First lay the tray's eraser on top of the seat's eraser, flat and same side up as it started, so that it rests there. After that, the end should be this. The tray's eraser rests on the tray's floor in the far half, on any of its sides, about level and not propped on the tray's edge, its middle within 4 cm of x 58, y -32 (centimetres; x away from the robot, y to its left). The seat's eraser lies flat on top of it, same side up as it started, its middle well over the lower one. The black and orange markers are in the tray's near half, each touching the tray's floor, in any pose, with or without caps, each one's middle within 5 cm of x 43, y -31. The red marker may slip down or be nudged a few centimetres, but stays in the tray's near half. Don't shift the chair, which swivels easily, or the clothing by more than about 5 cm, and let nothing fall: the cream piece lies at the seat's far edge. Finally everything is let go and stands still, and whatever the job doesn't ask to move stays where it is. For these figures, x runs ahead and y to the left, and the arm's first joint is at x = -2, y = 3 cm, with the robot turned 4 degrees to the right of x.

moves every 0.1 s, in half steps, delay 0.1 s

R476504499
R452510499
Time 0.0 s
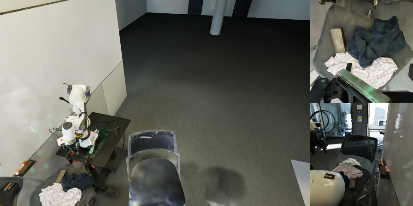C538 R318815472483598496596516478088e314728592

R423516498499500502500
R402518497496500503500
R393520495496498505500
R391520496495498506500
R392518499495498506500
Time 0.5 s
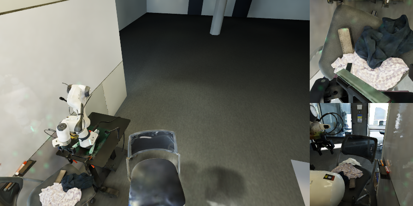C538 R305818472482598498596517476088e314727591

R394518500495498506500
R422512500496498505500
R422512500496496505500
R417512498496496505500
R402516497495496506500
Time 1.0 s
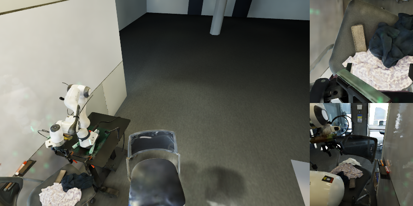C538 R290821472481598497595518475088e315727590

R423514498496498505500
R421516498
R417516498496498505500
R402518495496496505500
R424516497
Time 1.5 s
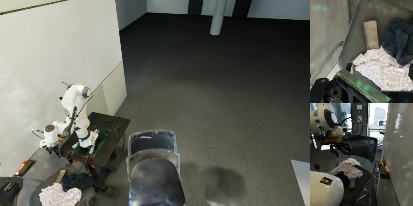C538 R277824472479598495595519474088e315726588

R421518498
R415518497497498505500
R402520497497498505500
R424516497
R421516498
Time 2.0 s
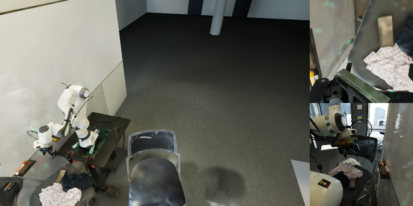C538 R261827472477597494594520473088e314724583

R416516495498496504500
R401514493497496505500
R419510492
R416512491
R411512491499498506500
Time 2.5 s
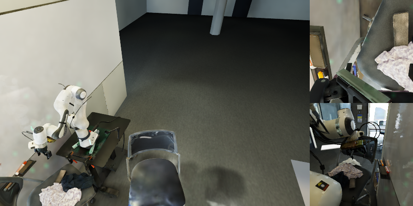C538 R248830472476597493594521473088e311722577

R398514491499498506500
R418510491
R415512492
R409512490498498504500
R395514492497498505500
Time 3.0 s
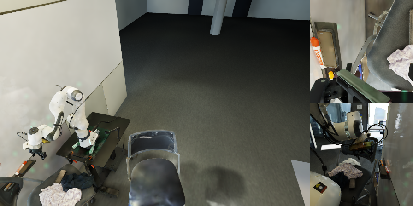C538 R235833472475597492594522472088e307721569

R415512492
R412514493500496504500
R409514492499496506500
R401514493499496506500
R416512495500498504500
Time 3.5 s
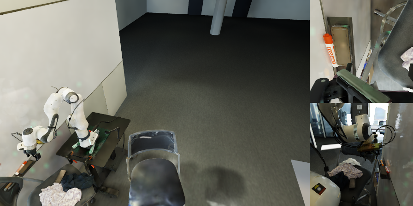C538 R221836472474596491593523472088e301720562

R423512494
R432510494500496504500
R437508492499496506500
R443506495
R449504495
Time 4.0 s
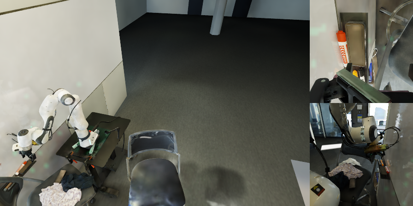C538 R210838471473596491593524471088e295720556

R455502496
R459500498
R461500497
R461500497
R463502498
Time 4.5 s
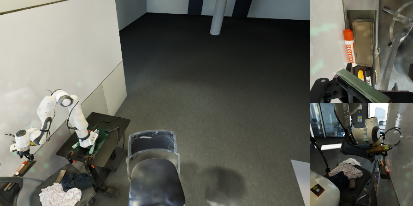C538 R205839471472596491593525471088e292720553

R470500499
R475500497
R481498498
R484496497
R484496497
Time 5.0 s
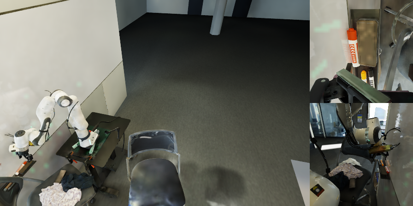C538 R203840471472595492593525472088e291721551

R486496498
R487498498
R491500500
R496500500
hold
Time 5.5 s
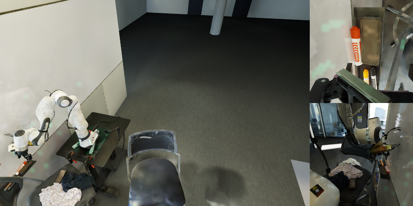C538 R201839471471595491593526473088e291721551

hold
hold
hold
R493512483495502502460
R483524465491502505460
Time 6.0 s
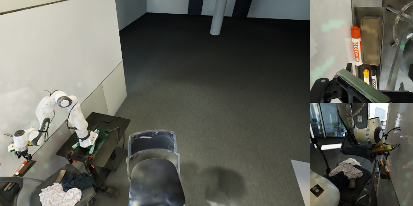C538 R200839471471595490593526473087e290721550

R472540447488502506460
R464554436488504507460
R468550442491504505460
R465552439490506506460
R464550432488506507460
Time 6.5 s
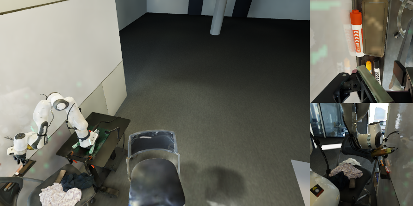C538 R196846462467593483592527471044e284723542

R470542439490504506461
R472550442490504506470
R472558442490504506479
R478566454493504505488
R482572464
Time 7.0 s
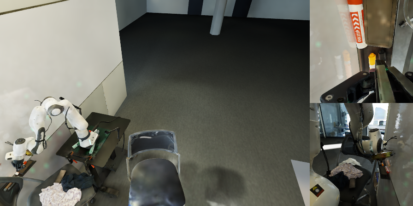C538 R190854453463590477590528468001e276729532

R488570479
R492564485
R496542489
R498522490
R505504507
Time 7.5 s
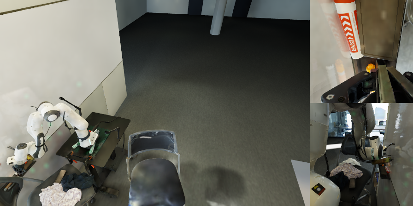C538 R187866450462590476590529467000e271735523

R514498527
R521498544
R530498559
R537494567
R543492576
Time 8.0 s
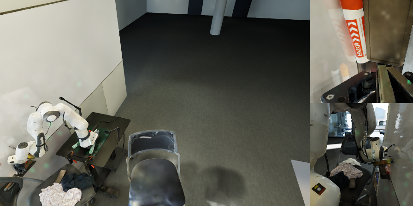C538 R186867454461589476589530467000e270735523

R546488575
R549486573
R544486552
R538486532
R535468510
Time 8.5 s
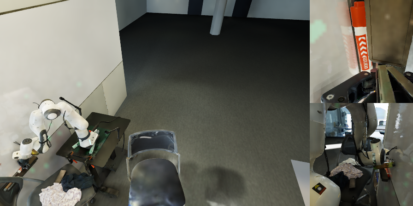C538 R188867466461589477589530466000e272732528

R531450500
R530436497
R532430498
R536450526509498495540
R537470551518498495540
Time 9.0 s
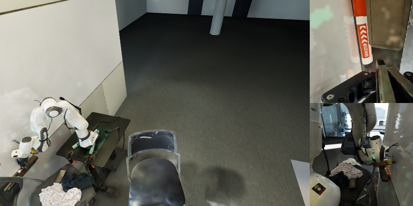C538 R189860464460588475589530466001e275729532

R543492581528498493540
R545504599535498492540
R542504587529500494540
R544502588525500494537
R546502589522502495528
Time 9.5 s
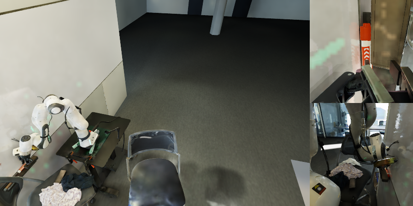C538 R191860474463592487590533473037e278726537

R546504589521502497520
R540498568514502498511
R538498560510504498500
R533496556507504499500
R532496553506504501500
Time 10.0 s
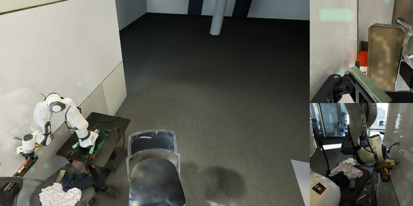C538 R195863486465593496591534477066e280725541

R529494550504504500500
R528492544
R526492539
R523492535
R524492534
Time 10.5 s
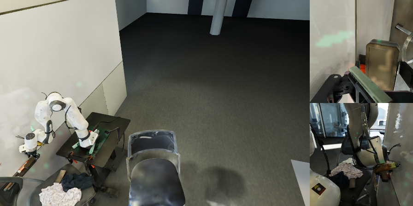C538 R197864493465594499592534478066e281724544

R522492533
R522490528
R521490521
R520488514
R517488510
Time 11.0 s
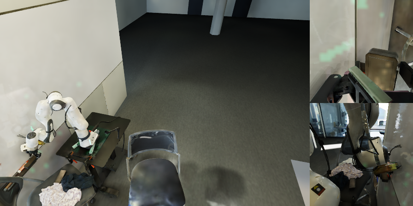C538 R198865496465594500592534478066e281723546

R517488510
R517488510
R515490510
R510492507
R506494505
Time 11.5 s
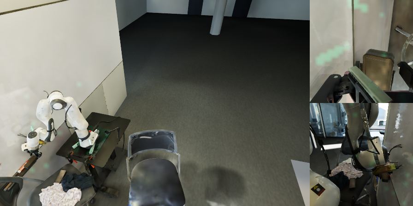C538 R200864497465594499591534477066e282723548

R501498503
hold
R496502503
R496504503
R497502501
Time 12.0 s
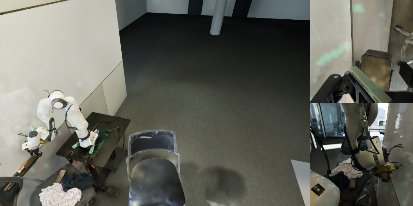C538 R201863497465594498591534476066e283722549

R496502500
R496502498
R496502498
R496502498
R496502498
R496502498
R496502498
R496502498
R496502498
R497502496
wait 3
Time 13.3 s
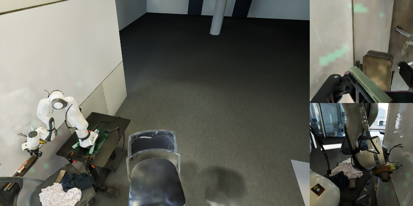C538 R200863498465594499591534476066e283722549

hold
R498510499
R496518498
R495522497
R491524496
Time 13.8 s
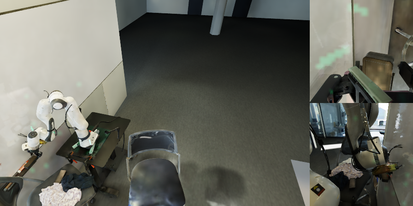C538 R200864498465594500591534477066e282723548

R489522495
R490522493
R489520495
R489518495
R490512497
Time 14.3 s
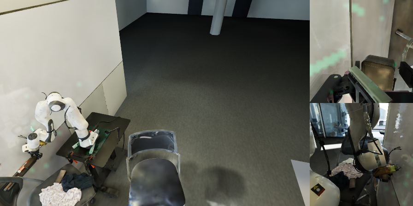C538 R199868498465594502591534477066e280724544

R493506497
R495502497
R497500496
R497498496
hold
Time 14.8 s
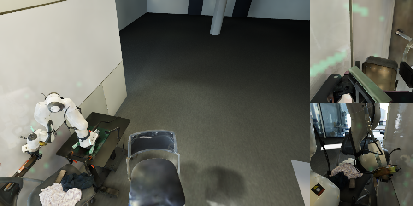C538 R198869498465594502591535477066e278725542

hold
hold
hold
R504502502
R504502502
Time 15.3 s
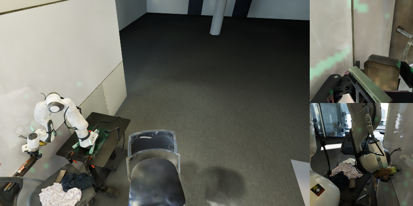C538 R197869497464593499591534477066e278725542

R505500503
R504500502
R504500502
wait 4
R500498500502500501460
R500498500502500501460
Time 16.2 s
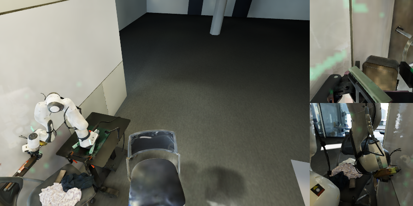C538 R198870498465594499591534477064e278725542

R500498500502500501460
R500498500502500501460
R500498500502500501460
R500498500503502499460
R500498500503500499460
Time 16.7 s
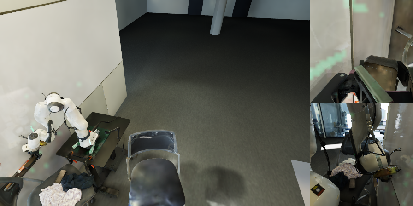C538 R198870498465594499591534477053e278725542

hold
hold
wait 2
R502474501
R503450499
R515432496
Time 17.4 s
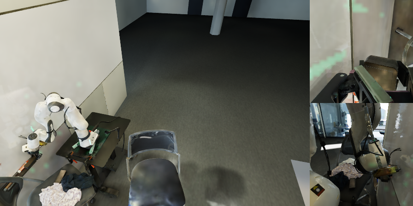C538 R198869498465594501591534477053e279725543

R531420495
R560438491
R586462488
R597484487
R603498485
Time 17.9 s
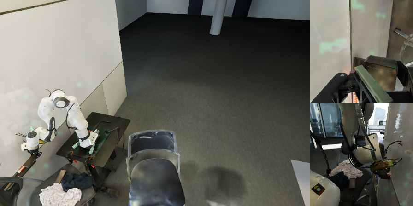C538 R205859495465594501591534478053e287721552

R600502486
R599504483
R577500488
R574506489497500505490
R575512487497498505490
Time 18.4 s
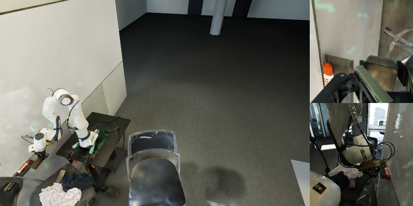C538 R222861491466594501592533479053e293720557

R583520484497496505490
R569516486
R569522486498496504490
R570528485497496505490
R576538481499494506490
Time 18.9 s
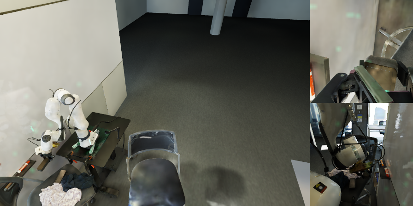C538 R236865488465594501592535482053e295720556

R563536484498494504490
R566544483501494503490
R567550481501494503490
R576556476501492503490
R563550479500494500490
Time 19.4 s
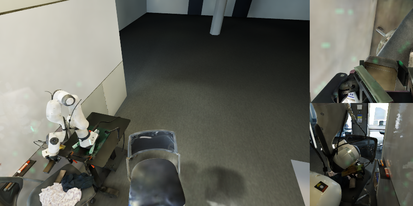C538 R249871486462592500592538487053e295720552

R563556479500494500490
R560560476501492503490
R564566473501492503490
R552558474500494500490
R537562478
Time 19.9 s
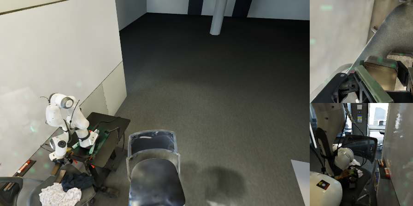C538 R261879484460592499591540492053e293722542

R520562481
R511562486
R511560487
R511554487
R512548488499500497490
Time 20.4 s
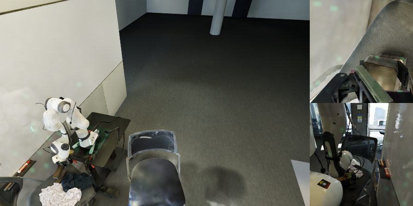C538 R264887483459591499591540493053e289725532

R511542490
R511538490
R511536492
R512536493
R512530493
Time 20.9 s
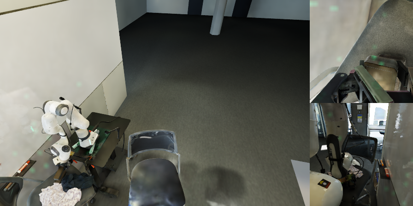C538 R264892482459591499591541494053e287728526

R512526494
R512520494
R509516495
R509514495
R511514496
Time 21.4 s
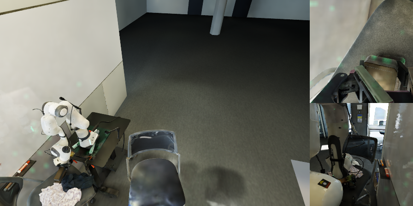C538 R264894482459591499591541494053e286729523

R510514498
R510512498
R505506498
R504502497
hold
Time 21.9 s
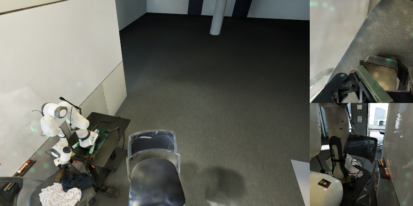C538 R265895481460591499591540493053e286731521

R503498499
R504498500
hold
hold
hold
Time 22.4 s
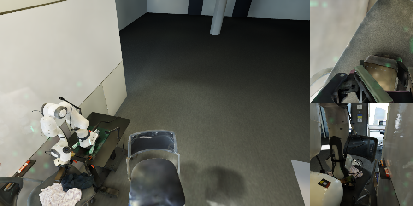C538 R266896481460592498592540493053e285731521

hold
hold
hold
R498498504
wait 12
R498498499500498500521
R499498497500498500521
R500498500500498500521
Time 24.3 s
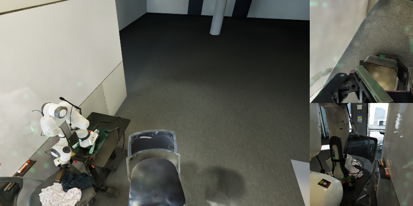C538 R266895481461592498592539493056e285731521

R500500500500500500514
R500500500502500501506
hold
hold
hold
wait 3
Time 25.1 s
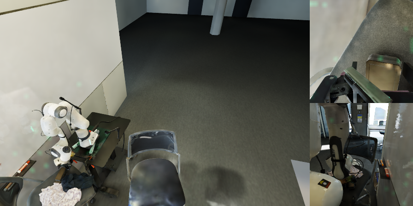C538 R266895481460592498592539494074e286730522

hold
R509480500
R518460500
R522434500497500501460
R521414501497498501460
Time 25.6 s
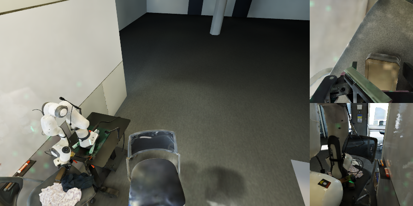C538 R267893481461592500592539493072e287729524

R492400503495502497460
R462394504495504493461
R430388502493508488470
R411388501491510482479
R400390501489510481488
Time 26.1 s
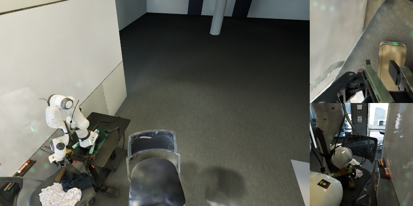C538 R262877479466594501593534489030e294722542

R397394497488510483500
R406416492488508488500
R411438491490506493500
R414454485493506497500
R440474487
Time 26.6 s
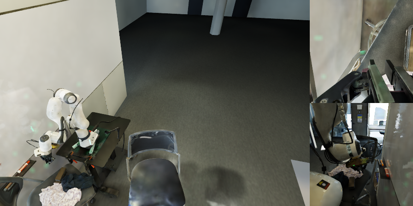C538 R244860478475597494595524481022e297720558

R434488480496504500500
R426498473494502504500
R409504467491502505500
R427510472494502504500
R420518468493502505500
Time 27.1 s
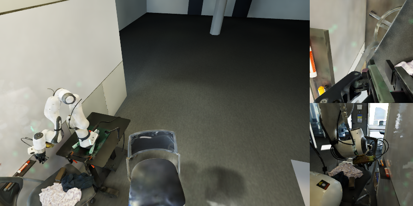C538 R231854475474596488595523477022e295720558

R416522462490502506500
R403522458489502508500
R421524466493500505500
R417526465493500505500
R413526460492500507500
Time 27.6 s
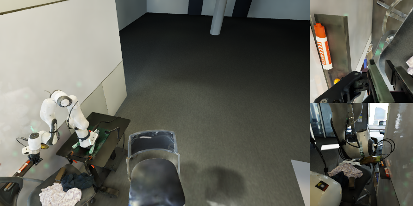C538 R218855470470594482593524474022e289721550

R402524455489502508500
R422524465492500507500
R422530458489500508500
R420532448486500511500
R417534442482500514500
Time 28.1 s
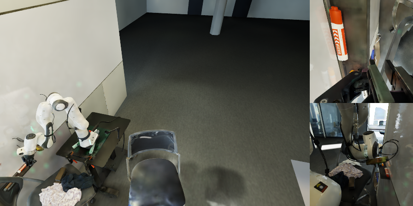C538 R205855465466590474592526471022e283724542

R424540432479498516500
R436544429479496516500
R448546433480496515500
R464542445486498511500
R471538449487498509500
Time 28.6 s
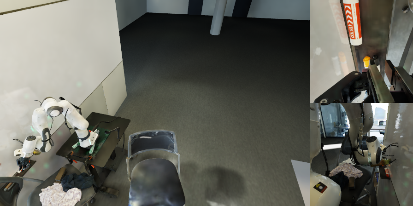C538 R194857456458582461589530467022e276729530

R479532452489498510500
R482530454489498508500
R484530459492496507500
R487530463492496507500
R485528466492498507500
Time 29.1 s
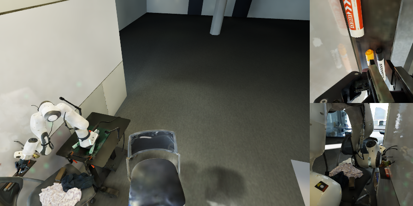C538 R191859451454577455588532465022e273734523

R487530467493498505500
R490530466493496505500
R494528471496496505500
R496528476
R498526481
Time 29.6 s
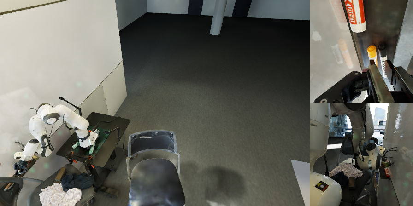C538 R189860448452572451587534464022e270737519

R500524482
R502522483
R502522483
R501522485
R501516489
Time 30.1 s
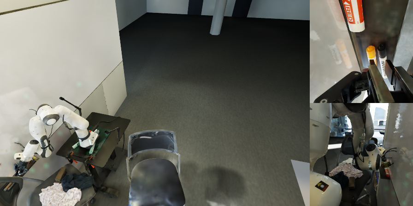C538 R189861446452572450587534465022e270739517

R498510495
hold
hold
R501494503
R504496502
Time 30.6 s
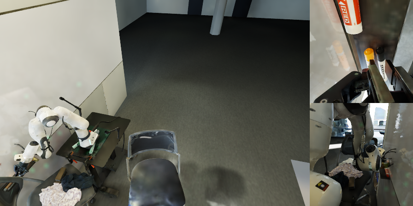C538 R188864445452572450587535465022e269741515

R504496502
R504496502
R504496502
R504496502
R504496502
R504496502
R504496502
R504496502
R505498503
R505500504
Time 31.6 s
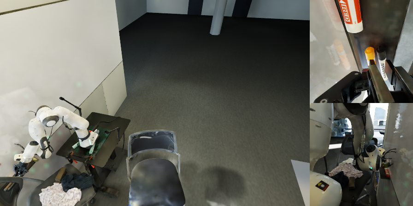C538 R188863445451572450587534465022e269741515

R505502504
R505502504
R503502504
hold
hold
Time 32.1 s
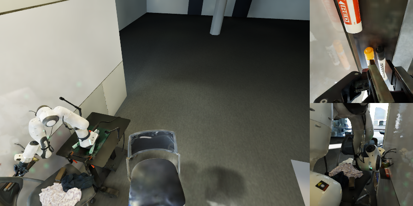C538 R188863445452572450587534465022e269740515

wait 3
R495508502
R490516502
R488520503
R484526501
R483530498
R483532494
R483532490
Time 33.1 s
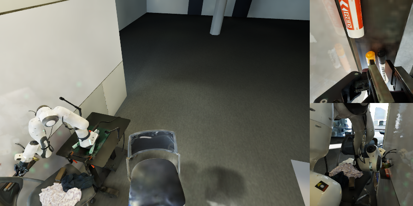C538 R188864447452572451587534465022e268741515

R483528485
R484522483
R486518482
R489516481
R491516482
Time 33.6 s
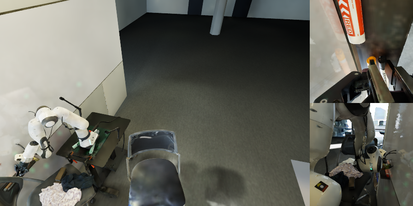C538 R187866448452573451587534465022e267742515

R491516482
R492514485
R494512488
R497508492
R500502496
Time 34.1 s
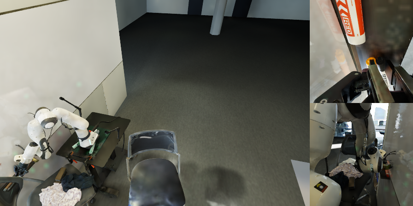C538 R185868446452572450587534465022e266744513

hold
R504500502
R504500502
R504500502
R504500502501500498478
R504500502501500498478
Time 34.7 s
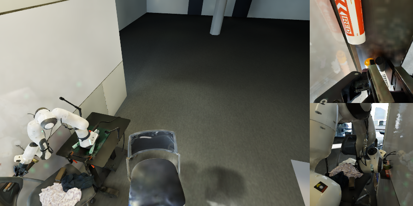C538 R185868445452572450587534465020e265745512

R503498504500502500481
R502500505502502501484
R502500505502502501484
R502500505502502501484
R502500505
R502500505
R502500505
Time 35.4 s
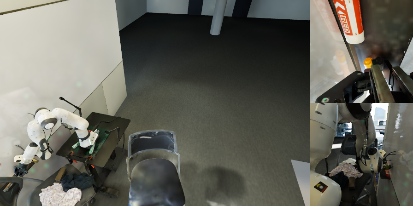C538 R185868445452572450587534465016e265745512

R502500505
R505476509
R506452512503498504490
R513434528507500503490
R518420542511500505490
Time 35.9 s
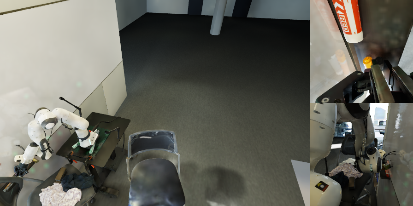C538 R186868445451572450587534464016e267744512

R524432565518502504490
R531448584521502501490
R528466571518500500490
R524474578516500499490
R517478586516500499490
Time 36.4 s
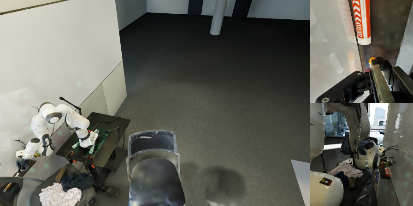C538 R190860457449576459585540467016e276734520

R510478580513500500490
R509476582511500501490
R510474585509500500490
R508474575509500500490
R507478572507498499490
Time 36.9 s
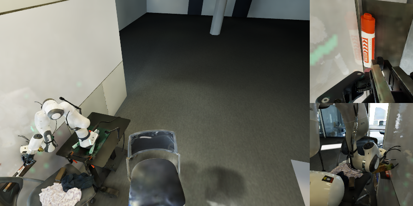C538 R192860473448579468585543469016e280730526

R506480565504498500490
R504482560504498500490
R500494542
R497500521
R490506506
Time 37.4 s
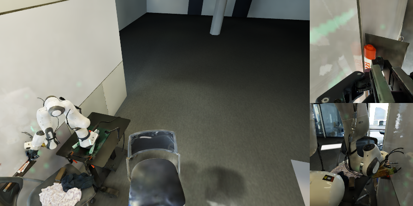C538 R195862486450582472585543470016e281727532

R485504499496496503490
R481506498
R479510497
R479512497
R479514497
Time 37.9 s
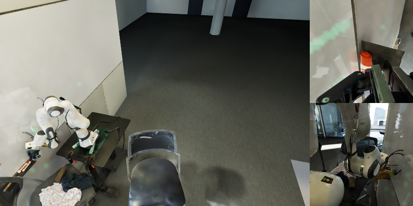C538 R196864487451583472586542471015e279728532

R478512494
R478506491
R478500491
R477496489
R477494489
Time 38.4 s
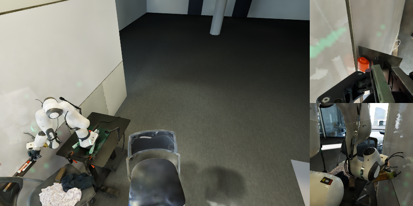C538 R196867488451582472586542471014e277729529

R477492489
R483494490
R489496490
R496496494e497498507
Re497498510
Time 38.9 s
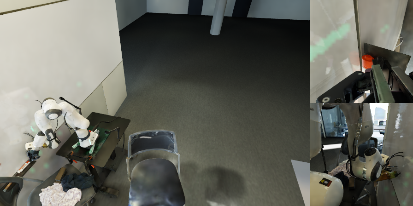C538 R193867487450581471586543471014e276730528

R498498504
R499496506
R499496506
R501496507
R502496505
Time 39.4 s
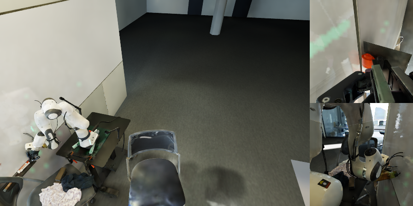C538 R193867486450581470586543471014e275731528

R502496505
R502496505
R502496505
R504496506
R504498506
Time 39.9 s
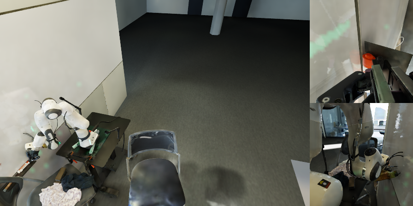C538 R193866486449581470585543471014e275731528

R505500504
R504502500
R503502499
R504502497
R504502497
R504502497
R502500496501498498514
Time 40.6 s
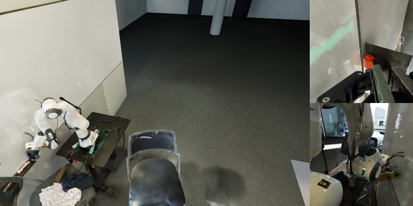C538 R193866487449581471585543471014e275730529

R502500496501498498510
R502500496501500498510
R502500496
hold
R502500496
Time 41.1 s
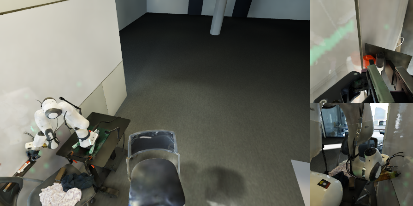C538 R193866488449581471585543471024e275730529

R502500496
R500500496
hold
hold
hold
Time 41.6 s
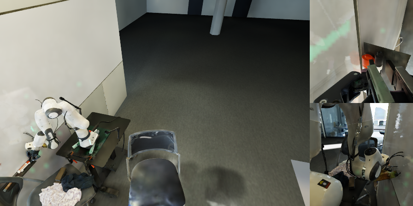C538 R193866487450581471586542471024e276730530

R499480497
R499462497
R496448480497500501500
R494442466493502501500
R489460444489504499500
R481482429488506501500
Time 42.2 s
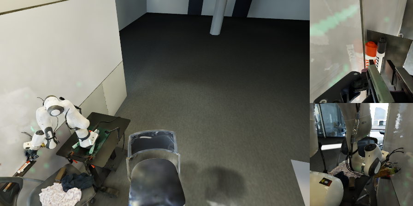C538 R193860483450581469586542471024e279727533

R479498437488508501500
R476514426488508501500
R469524421488510501500
R464528418488510501500
R458532413486510502500
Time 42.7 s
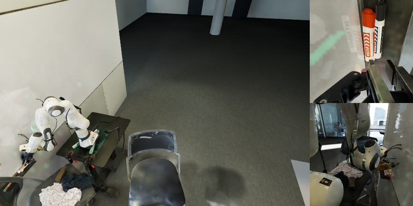C538 R192856469450579464586539467024e279728531

R456536412484510501500
R456536417484510501500
R463534438486508502500
R466532446486506502500
R469532454487506500500
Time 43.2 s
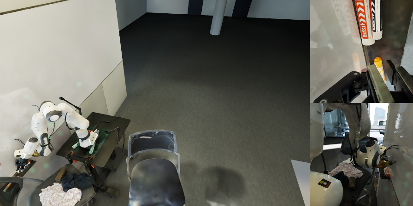C538 R187858455449576461585537461024e275733522

R472530457485504499500
R474528461487504498500
R479528465487504498500
R482528469489502499500
R485528471489502499500
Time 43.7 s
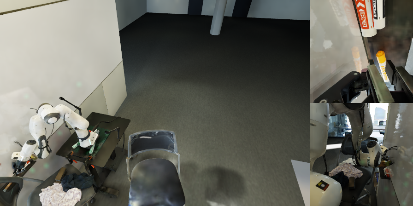C538 R183860449449575458584534458024e272737519

R486528473489502499500
R488528474489502499500
R489528477489502499500
R491526482491502500500
R494526486494502499500
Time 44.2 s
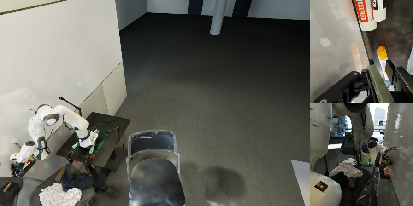C538 R182860446449574456584532457024e270739517

R496526489494502499500
R497524492494502499500
R499524493494500499500
R499524493494500499500
R498522495
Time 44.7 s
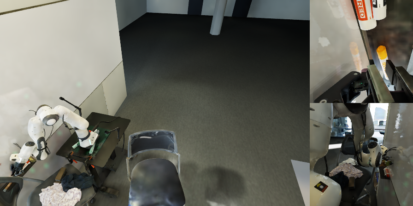C538 R182861445449574456584532456024e269740517

R497516496
R497508496
hold
R499496497
R500494500
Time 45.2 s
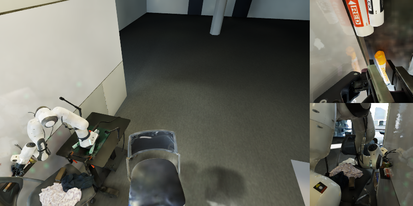C538 R181864444449573454584531455024e267742515

R502496501
R503496504
R503498504
R503498504
R503498504
R503498504
R503498504
R503498504
R504498502
R504498502
R504498502
R504498502
R503498504
R505500504
R503500504
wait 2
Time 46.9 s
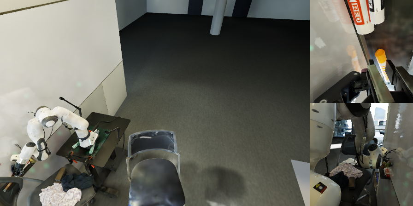C538 R181864444449573454584531455024e267742515

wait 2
R498510499
R496516498499500502500
R495522496
R494526495497500505500
R490530493497498505500
R489532490497498507500
R486528489494498508500
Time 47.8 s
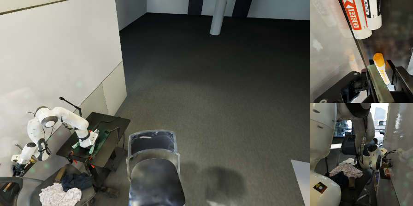C538 R182866445449573454584531456024e266743514

R484522488495500506500
R484516488497500507500
R482510487497500507500
R482508487497500507500
R482508487497500507500
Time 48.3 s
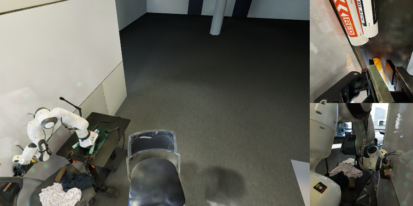C538 R182868445449572453584531456024e266744513

R483510490497500505500
R486510493
R491506496
R496504498
hold
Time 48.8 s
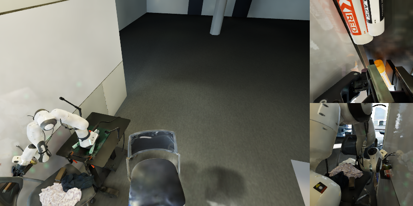C538 R180868443447570452583532455024e264747511

R504504502
R504504502
R505504503
R504504502
R504506502
R504506502501500498476
R504506502501500498476
R504506502501500498479
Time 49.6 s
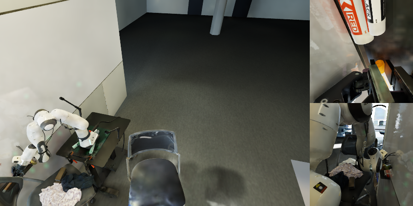C538 R180868443447570452583533456021e264747511

R504504502501502498481
R504504502501502498481
R504504502501500498481
R504504502
R504504502
R504504502
R504504502
R506484505502500501490
R510462507
R520442518505500503490
R527422531508498502490
R539424557513496502490
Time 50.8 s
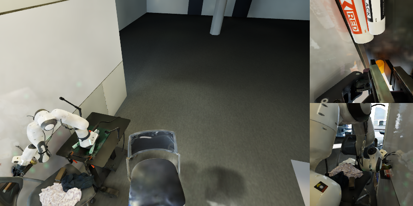C538 R180868444447570453583534457019e266746511

R548432581516494499490
R552444600517494497490
R554452608515492496490
R546458584511494496490
R544458583508492497490
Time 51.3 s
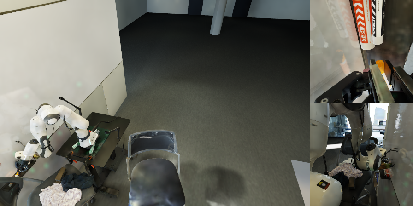C538 R186863456448575459585538463019e272737519

R542456583508492497490
R536458573507492499490
R537456580507494499490
R540454583507492499490
R539456572504494500490
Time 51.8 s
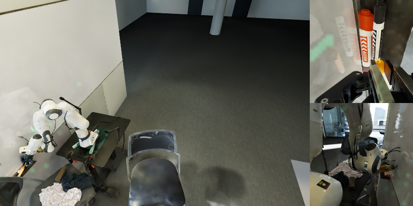C538 R191862471451579464586540469019e275731527

R537462571503494499490
R536468564
R531472555501496498490
R524484538
R516492523
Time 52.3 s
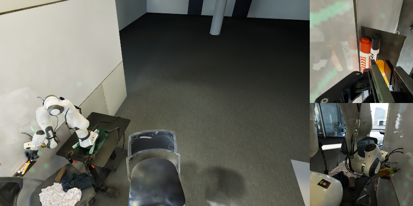C538 R196861483452581467587540473019e278727535

R511498514496496500490
R506502512496496500490
R504504511493498501490
R502506505493500501490
R503508504493500501490
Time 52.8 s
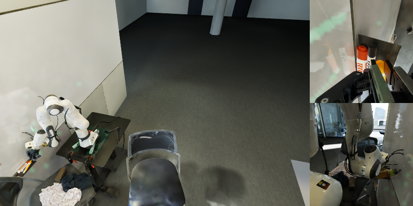C538 R197863486454582467588540475018e277727535

R502510501493500501490
R500506500491500500490
R498500499491500500490
R497494496493500501490
R497490496493502501490
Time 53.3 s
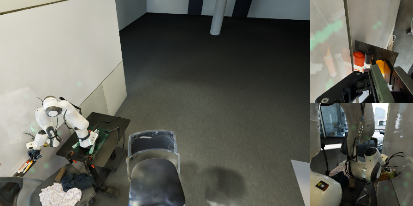C538 R198866487454582467588540475018e275729533

R498490495493502501490
R498490495493502501490
R498490495493500501490
R498490495
R497490496
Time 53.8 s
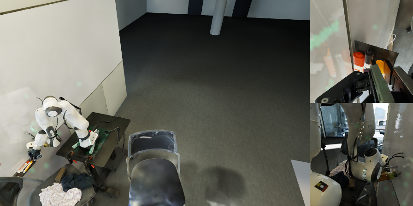C538 R198866486454582466588539474018e274729533

R497492496
R499494497
R499494497
R498496499
hold
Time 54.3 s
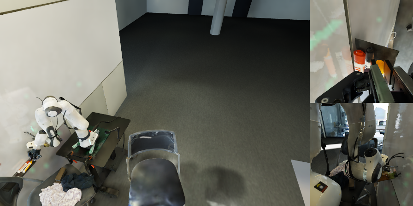C538 R197865486454581464588539474018e274729533

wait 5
R500498500500500500514
R502498501500500500506
R502498501500500500506
hold
hold
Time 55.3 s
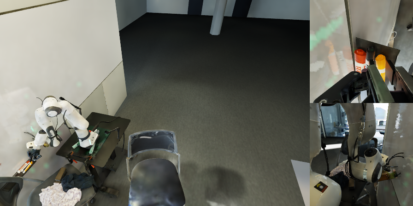C538 R197865486453581464588539474024e274729534

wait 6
R504480502
R504458500
R525444494504502491540
R547440489506502483540
R577452479509502473540
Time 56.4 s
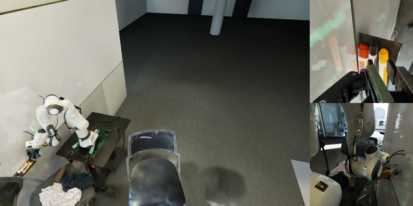C538 R197861485454582465588538473031e278726538

R598466476508500466538
R592480480507498468530
R595492483508498470521
R596502486509498473512
R600510486509500473500
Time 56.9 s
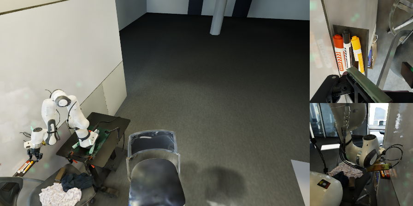C538 R212856481470590470594523474072e288721553

R599518492509502478500
R597526496510500483500
R598532499511500486500
R569524504509500491500
R565528509509500495500
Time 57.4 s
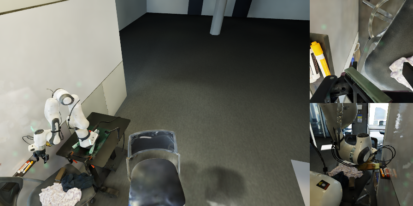C538 R230859478481595475597513478073e293720556

R567532512510498498500
R578538513511496501500
R560530509509498500500
R561530507508498502500
R564534506508498502500
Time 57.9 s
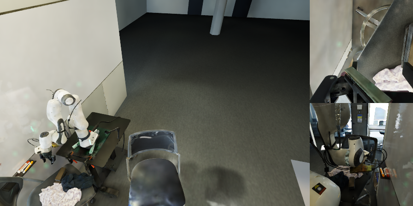C538 R243865480483597481597514482073e296720554

R575540505508496502500
R558534504
R560540500503498499500
R563548497503498499500
R569556495504498497500e452510443
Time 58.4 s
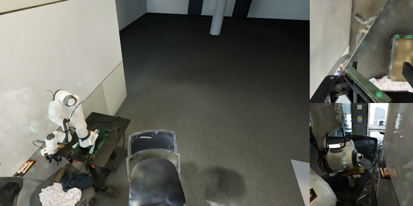C538 R254870482480597486597518487073e299720551

R560548491e445510453
R546548482499502493500
R534548474497502492500
R526548475497502492500
R521548475499504493500
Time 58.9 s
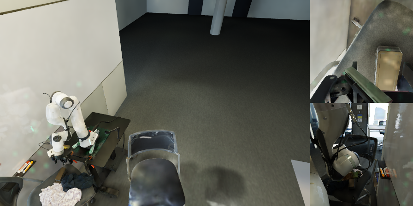C538 R263878485479597488597520490073e294721545

R517544473499504493500
R517538475501504494500
R517534475
R518530477
R518530480
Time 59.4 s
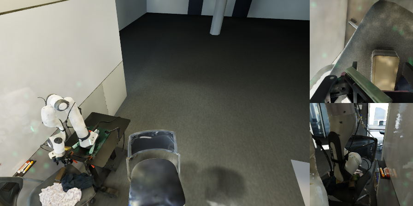C538 R265883485480597489598519490073e285724540

R518528480
R517524479
R515518478
R513514477
R512512479
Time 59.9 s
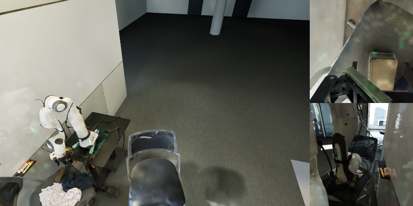C538 R266886485481597489598518489073e282725538

R512510479
R511510481
R510510483
R508508488
R503506495
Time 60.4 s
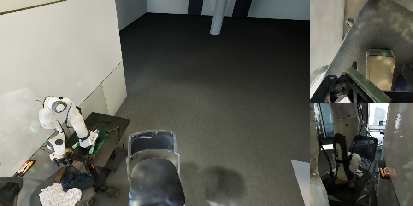C538 R268887482481598488598517489073e280726537

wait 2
R498498504
R498496504
R498496504
R498496504
R498496504
R498496504
R498496504
R498496504
R498496504
R498496504
R498496504
R498498504
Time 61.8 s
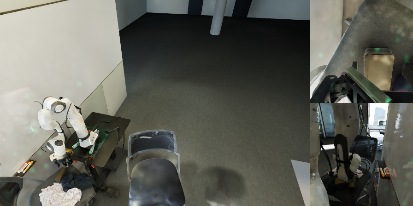C538 R268887482482598488598517489073e279726535

R500498504
hold
hold
hold
hold
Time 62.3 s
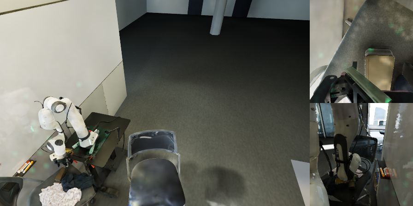C538 R268887482481598489598517488073e280726536

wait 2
R501512498
R498522499
R498528499
R497534496
R497536492
R497538488
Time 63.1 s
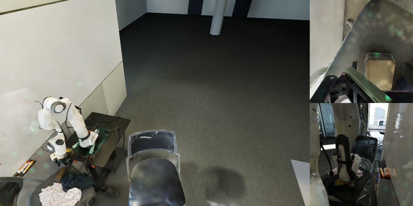C538 R268888484481597488598518489073e279726536

R498538486
R498538486
R498532486
R498526486
R498522486
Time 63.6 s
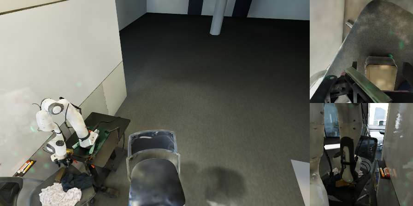C538 R267892484481598489598518489073e274729533

R500518487
R500516487
R500516487
R502516487
R503512490
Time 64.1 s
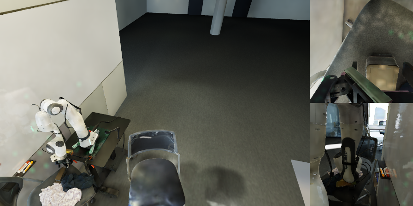C538 R267893483481598489598518488073e273730532

R503508493
R504502495
hold
R500496500
R499496502
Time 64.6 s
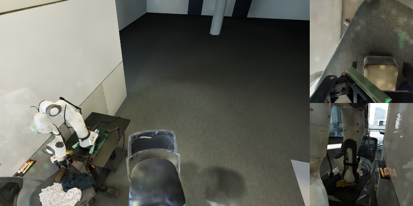C538 R267895482482598489598516488073e270732531

R498496504
R498496504
R498496504
R498496504
R498496504
R498496504
R498496504
R498496504
R498496504
R498496504
R501496503
hold
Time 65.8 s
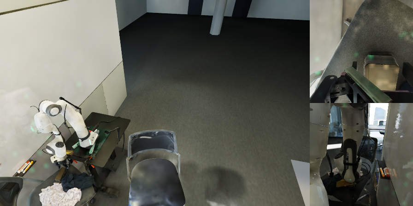C538 R267895482482598488598517489073e270731531

hold
hold
hold
hold
R501502498500500500460
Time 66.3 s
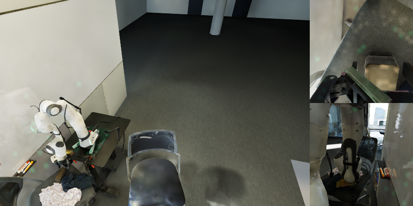C538 R267894482481598488598517489073e271731531

R501502498500500500460
R501502498500500500460
R501502498500500500460
R501502498500500500460
R501502498500500500460
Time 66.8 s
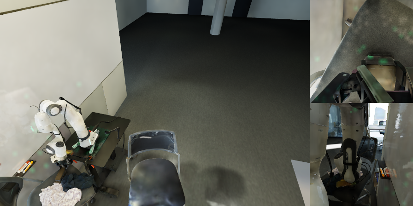C538 R267894482481598488598517489048e271731531

R501502498500500500460
R501502498500500500460
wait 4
R500478500
R500454500
R487424500
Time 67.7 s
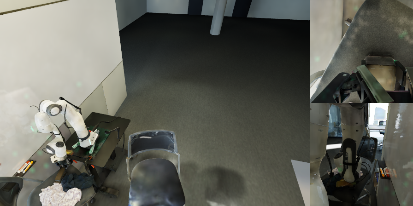C538 R267894482481598489598517488048e272730532

R473398500
R438378504496496503490
R410368508494494504490
R387360510494494504490e649454629
R404384510492494503490e616468609
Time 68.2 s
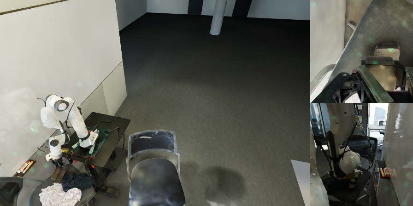C538 R261881481482598492598517486048e286724541

R395372505490492502490e597476622
R386366505492492503490e574484622
R378362505495492502490e555490615
R388384502496494505490
R399414498497498505490
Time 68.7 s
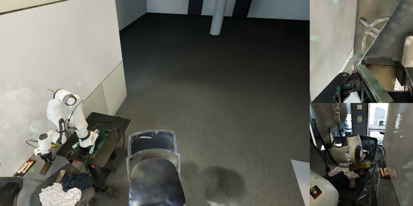C538 R240862481480598490597518485048e299720555

R406442497497500505490
R428468497
R419480497500502504490
R408490498501504507490
R393496497502506510490
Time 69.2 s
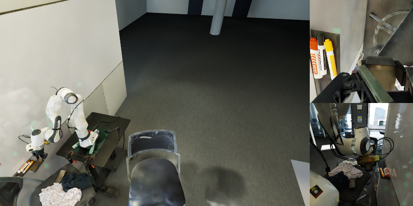C538 R227851481476596487596521482048e300720560

R404500496505504509490
R401506490502506510490
R395508483501508512490
R385508480500508513490
R403510480499506511490
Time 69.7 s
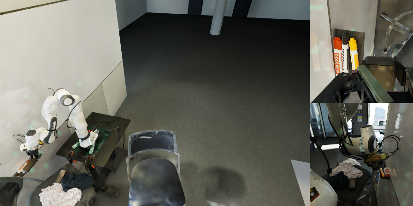C538 R212850481471595490594527478048e295720554

R408514460498504508490
R412518442498504508490
R409518427498504508490
R424518437498502508490
R435522429
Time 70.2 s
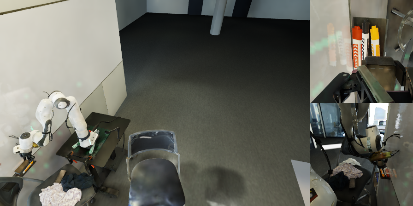C538 R199850474466594492591531474048e286722546

R442524419
R444524404
R452522419
R454528425
R455532432
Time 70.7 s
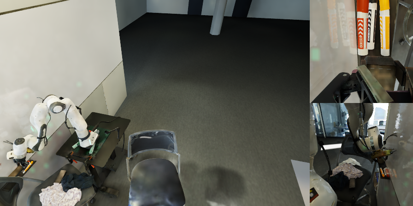C538 R193852461464593490591532473048e279726537

R458532440
R464540458
R471546477
R476548491
R478544496
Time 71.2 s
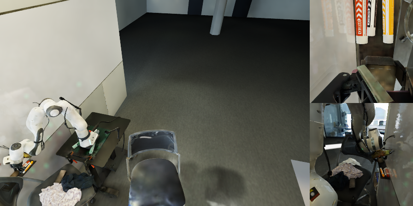C538 R190857453465593491591532473048e273730530

R478536496
R477532493
R477528493
R477528493
R477528493
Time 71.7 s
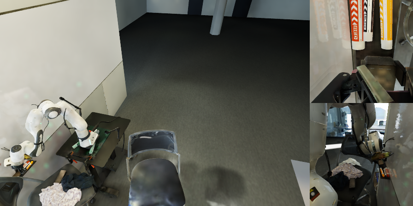C538 R190862453466594492591531473048e271732528

R478528494
R478528494
R478528494
R480528495
R480528495
R480528495
R480528495
R480528495
R478510494
R478492494
R478492494
R479494497
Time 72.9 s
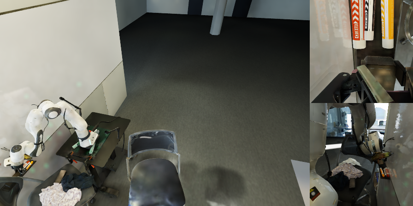C538 R189862453465593492591532473048e271732528

R482498500
R486500502
R488502503
R489504504
R493504501
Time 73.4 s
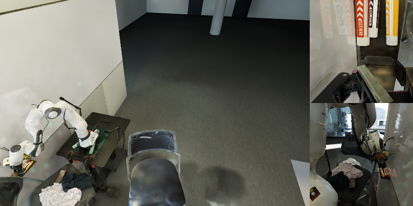C538 R188861452464593491591533473048e271732528

R495504497
R497504496
R498504495
R499504497
hold
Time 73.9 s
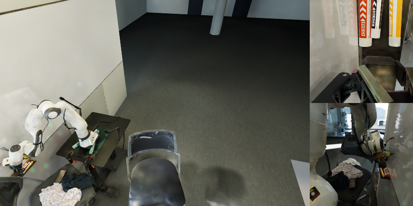C538 R187861453464593492591533474048e271733528

hold
hold
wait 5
R502508501
R502514501
R502520501
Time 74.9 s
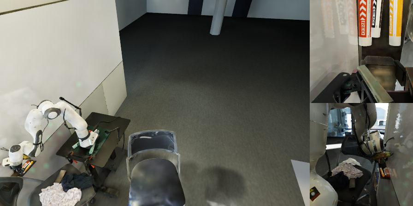C538 R187861452464593491591533474048e270733527

R502522501
R502522501
R503520499
R503512499
R503506499
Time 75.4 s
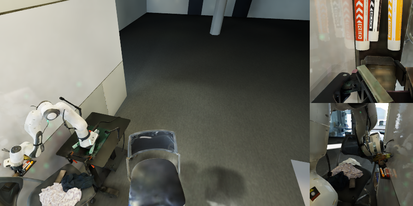C538 R187865453465593491591532474048e269734526

hold
hold
hold
hold
hold
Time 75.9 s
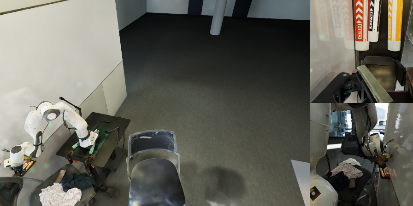C538 R187865453464593491591532474048e269734526

hold
R503502499
R503502499
R503502499
R503502499
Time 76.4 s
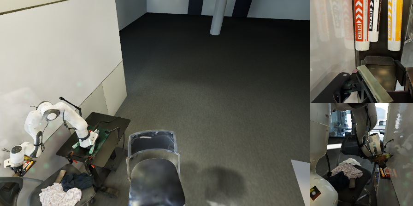C538 R187865452464593491591533474048e269734525

R503502499
hold
R503502499
hold
R503502499500500500514
R503502499500500500513
R503502499501500498513
R505504498501500498508
R504504500
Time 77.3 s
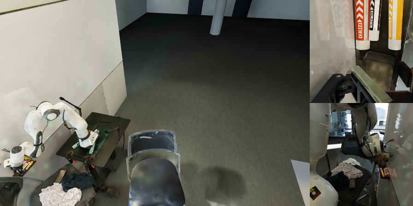C538 R186865452464593491591533474061e269734525

R497502505
R495496506
R493492505
R493490505
R494490504
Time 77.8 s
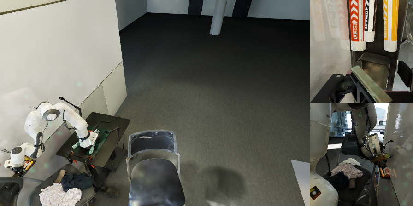C538 R188867452464593491591533474061e269735525

R496492503
R501476507
R507460512
R514438527
R521422544
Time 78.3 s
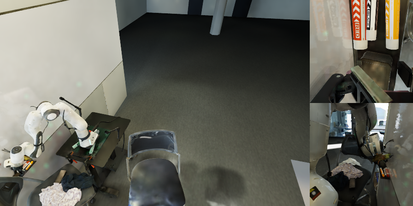C538 R187864452464593491591532473061e270734526

R530424552
R537430558
R536456546
R533478533
R527496522504496497500
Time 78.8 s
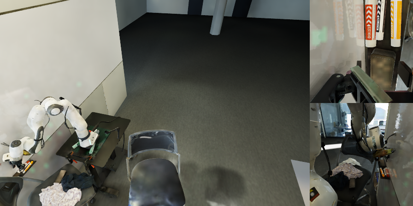C538 R188852457463592490590533472061e276728534

R522504515504496497500
R518506513
R513502511
R508498506
R503494504
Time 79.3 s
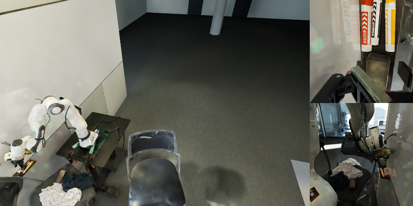C538 R190852459464593491591533474061e277727536

R501496503
R500498500
hold
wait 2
R512502521
R528500543
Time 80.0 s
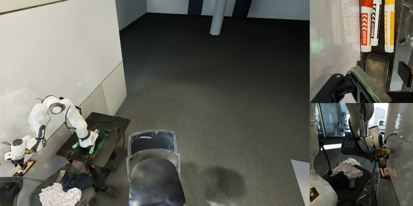C538 R191852460464593491591533474061e278726537

R550498557496502500521
R567492563492500503521
R577488561488500503518
R562488547487502505509
R569488537485502504500
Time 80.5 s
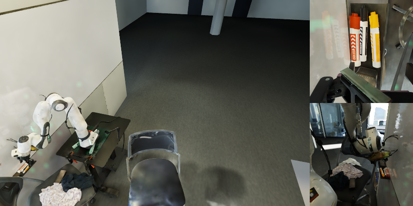C538 R201853470466594491591531474082e284723543

R574488531484502506500
R585490527482502505500
R568490520482502505500
R572498517485502504500
R575508514488500503500
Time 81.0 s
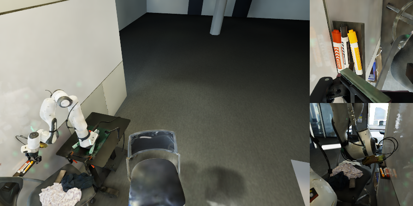C538 R214853476465592486591530472082e292721551

R585516512490498502500
R568512506490498502500
R566520501493498501500
R564530495496496500500
R572540493498494499500
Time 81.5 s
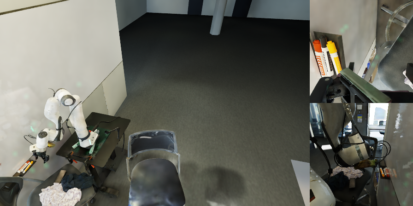C538 R226857479464592485591531473082e297720555

R556534489
R560540487497494496500
R561550485500494496500
R570560483503492493500
R557552483502494492500
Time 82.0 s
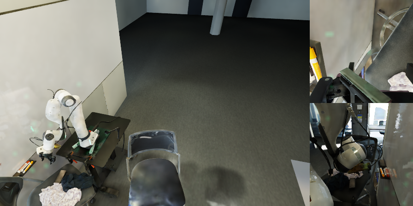C538 R240864481464592487592533479082e298720552

R558554486503496493500
R560558487504496495500
R568562484506494496500
R554552479504494495500
R554556475503494495500
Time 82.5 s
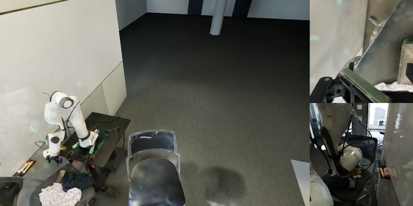C538 R252874482467594490594532486082e293721546

R554562475502494496500
R559568475504496497500
R552562474503496495500
R544560472
R533558474
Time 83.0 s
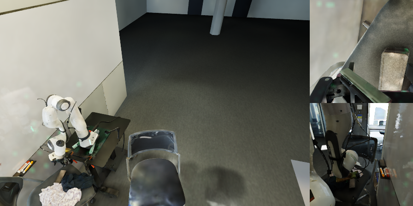C538 R262883482468594493594532491082e287724538

R525556476
R523552475
R523548475497502496500
R520540476
R519536478
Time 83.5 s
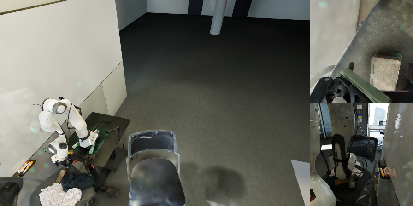C538 R265890482468595494595531492082e281727531

R517532479
R517532479497500496500
R517532479
R516528481
R513522482
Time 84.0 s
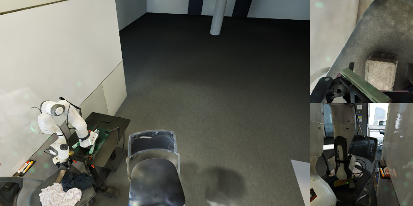C538 R267894482468595494595531492082e278730528

R511518481
R509514482
R509512482
R509512482
R507510486
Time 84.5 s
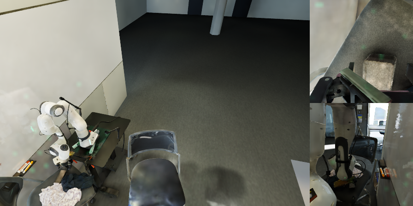C538 R267895481469595494595531492082e277731526

R504510491
R502506496
hold
hold
R498498504
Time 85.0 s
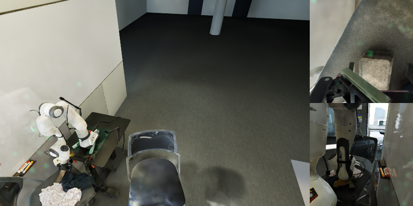C538 R268897479470595493595530491082e276732524

R499496502
hold
R502496501
R502496501
hold
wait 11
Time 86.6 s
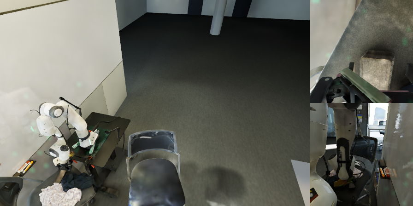C538 R268897479470595493595530491082e276732524

hold
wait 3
R496512498
R492522498
R491528496
R491534496
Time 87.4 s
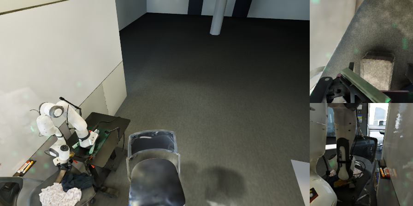C538 R268897480469595493595530491082e276732524

R491538491
R490540489
R489542486500502500500
R488542488
R488538488
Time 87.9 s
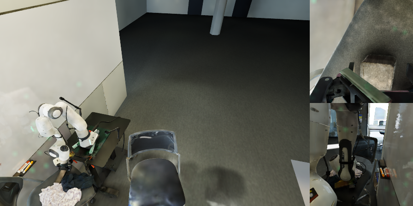C538 R267899480470595492595529491082e274734523

R490532489
R489528490
R491524491
R491522491
R491520491
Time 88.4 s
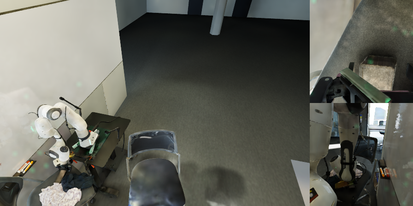C538 R267901480471595493595529491082e272735521

R493518492
R498514495
R500510496
R501504498
hold
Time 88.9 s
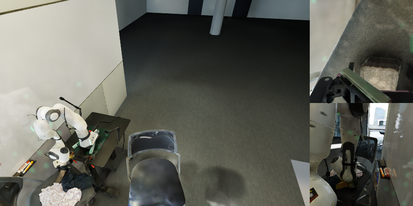C538 R266904479470595493595530491082e270738519

R500494500
R500494500
R499494502
R499494502
R499494502
R499494502
R499494502
R499494502
R499494502
R499494502
R500496504
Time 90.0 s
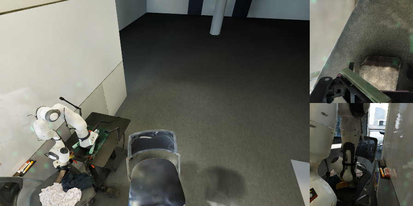C538 R266904478470595493595529490082e270738519

R502498505
R502498505
hold
hold
hold
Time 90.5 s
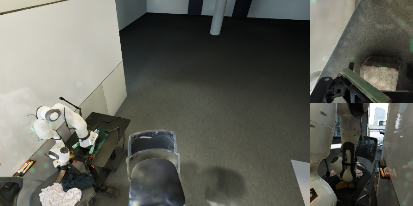C538 R266903479470595493595530491082e270737519

hold
hold
R501502498500502500460
R501502498500502500460
R501502498500502500460
R501502498500502500460
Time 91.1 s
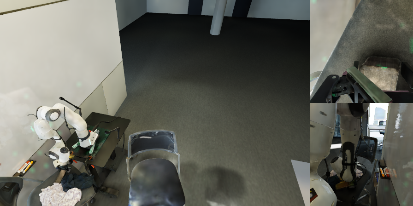C538 R266903479469595493595530491066e270737519

R501502498500502500460
R500502500500502500460
R500502500500500500460
R500502500500500500460
hold
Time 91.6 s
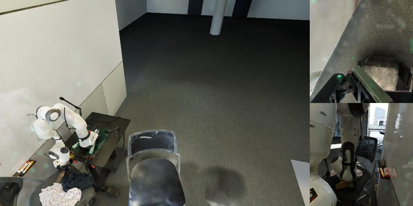C538 R266903479469595493595530490059e270737520

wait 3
R501494512
R503484526
R504466533
R504448538
R495420529
R487398518
R456376508
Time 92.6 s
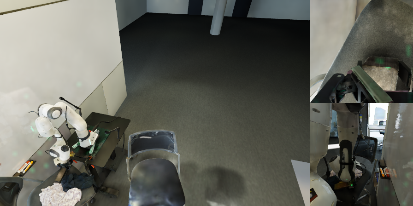C538 R266899483469595494595530489059e275733524

R429362504
R408356502496496500490
R399352502496494500490
R400354501494492499490
R401354499493490501490e606474626
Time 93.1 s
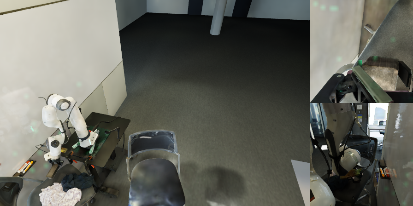C538 R252878482470595497595530487059e289723542

R392358494493492501490e578484611
R383366495494494504490
R389400495496496505490
R395432492497500505490
R401458490499502506490
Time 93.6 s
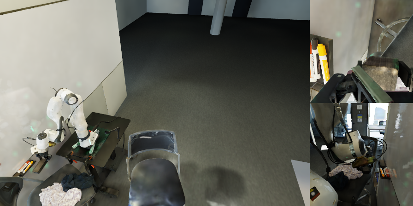C538 R231855482469595494594530485059e301720558

R421476489
R413488487501502503490
R401496488503504504490
R388502488502506505490
R401504488502504505490
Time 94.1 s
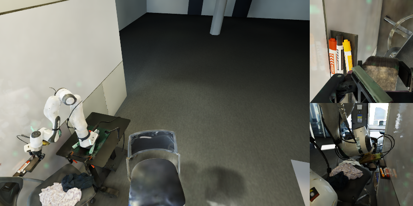C538 R218850481466594494592532480059e298720556

R400506476502504505490
R399506460502504505490
R391504450501504507490
R408506456502504505490
R419510443
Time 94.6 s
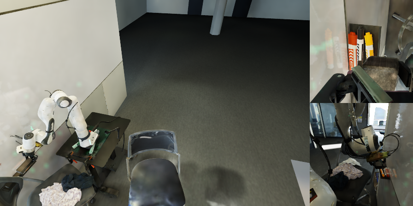C538 R204850477464593495591534475059e290721549

R427510430
R431506413
R445506420
R451510417
R457512419
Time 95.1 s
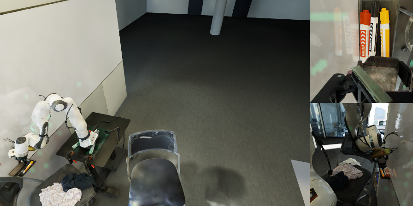C538 R195850466462593495590535474059e282724541

R458514422
R463512438
R469524454
R474534470
R477538478
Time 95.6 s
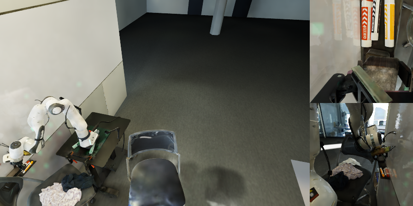C538 R191851456463593496590535475059e277727534

R480536482
R478530481
R478526481
R476524480
R476524480497498505490
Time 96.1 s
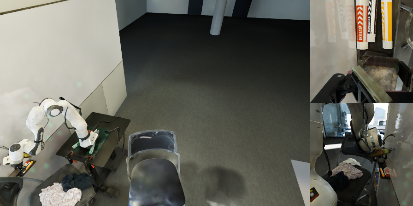C538 R191856455464593497590534474059e274729531

R476522482497498505490
R477518482497496505490
R477512484497496505490
R477508484497496505490
R477506484497496505490
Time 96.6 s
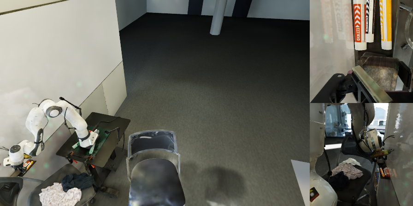C538 R191858455464593497590534473059e273731530

R478506485497496505490
R481508489
R488508492
R494504495
hold
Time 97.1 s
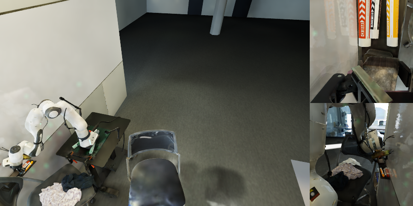C538 R188859453462593496590535474059e272732528

hold
R501496503
R501498503
R503498504
R503498504
R503498504
R503498504
R503498504
R503498504
R503498504
R503498504
R503498504
R503498504
R503498504
R503498504
R503498504
R503498504500500500514
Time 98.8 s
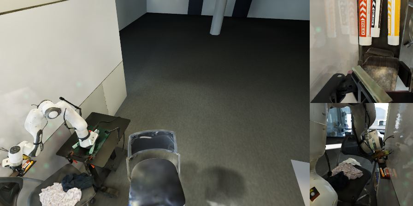C538 R187860452462592496590536474059e271732528

R503498504500500500513
R501498503500500500513
R499500502500500500507
R500500500
hold
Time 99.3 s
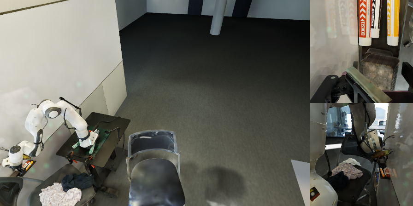C538 R188859453462592496590536474071e272732529

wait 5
R505486504
R510472507
R516452521
R524436534
R533418556
R541404571
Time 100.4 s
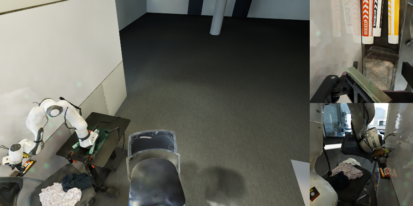C538 R189853454461592495589537473071e275729532

R546396580
R549394583504498495500
R545412573504498495500
R542430560503498495500
R532460540503496495500
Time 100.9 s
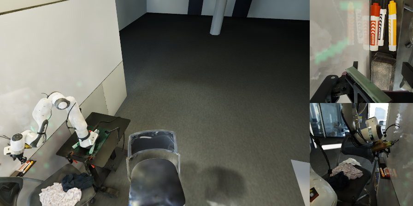C538 R193835466460592496589538473071e288722546

R523482522503496495500
R514496511503496495500
R509502504503498495500
R505502503503498495500
R504500500
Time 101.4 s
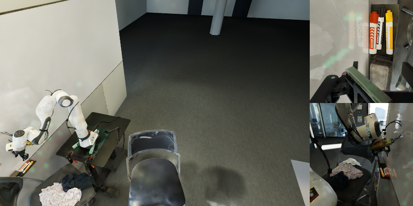C538 R196831470460592496589538473071e293720551

hold
hold
R498496499
R496496498
R495496497
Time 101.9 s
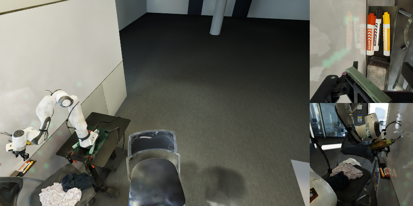C538 R197832471462592496590536475071e293720551

R496498498
hold
hold
hold
hold
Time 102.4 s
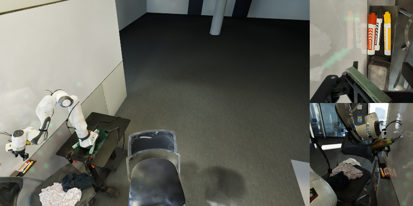C538 R197831471462592496590536475071e293720551

hold
hold
hold
hold
hold
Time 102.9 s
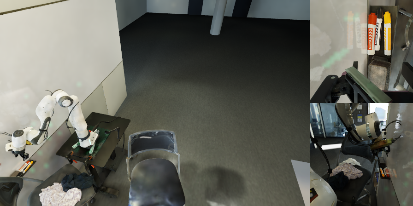C538 R197831471462592496590536475071e293720551

hold
hold
hold
hold
hold
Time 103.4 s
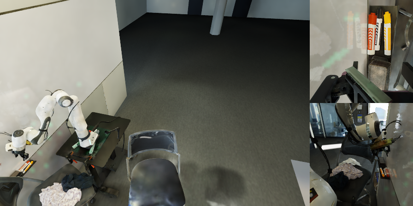C538 R197831471462592496590536475071e293720551

done
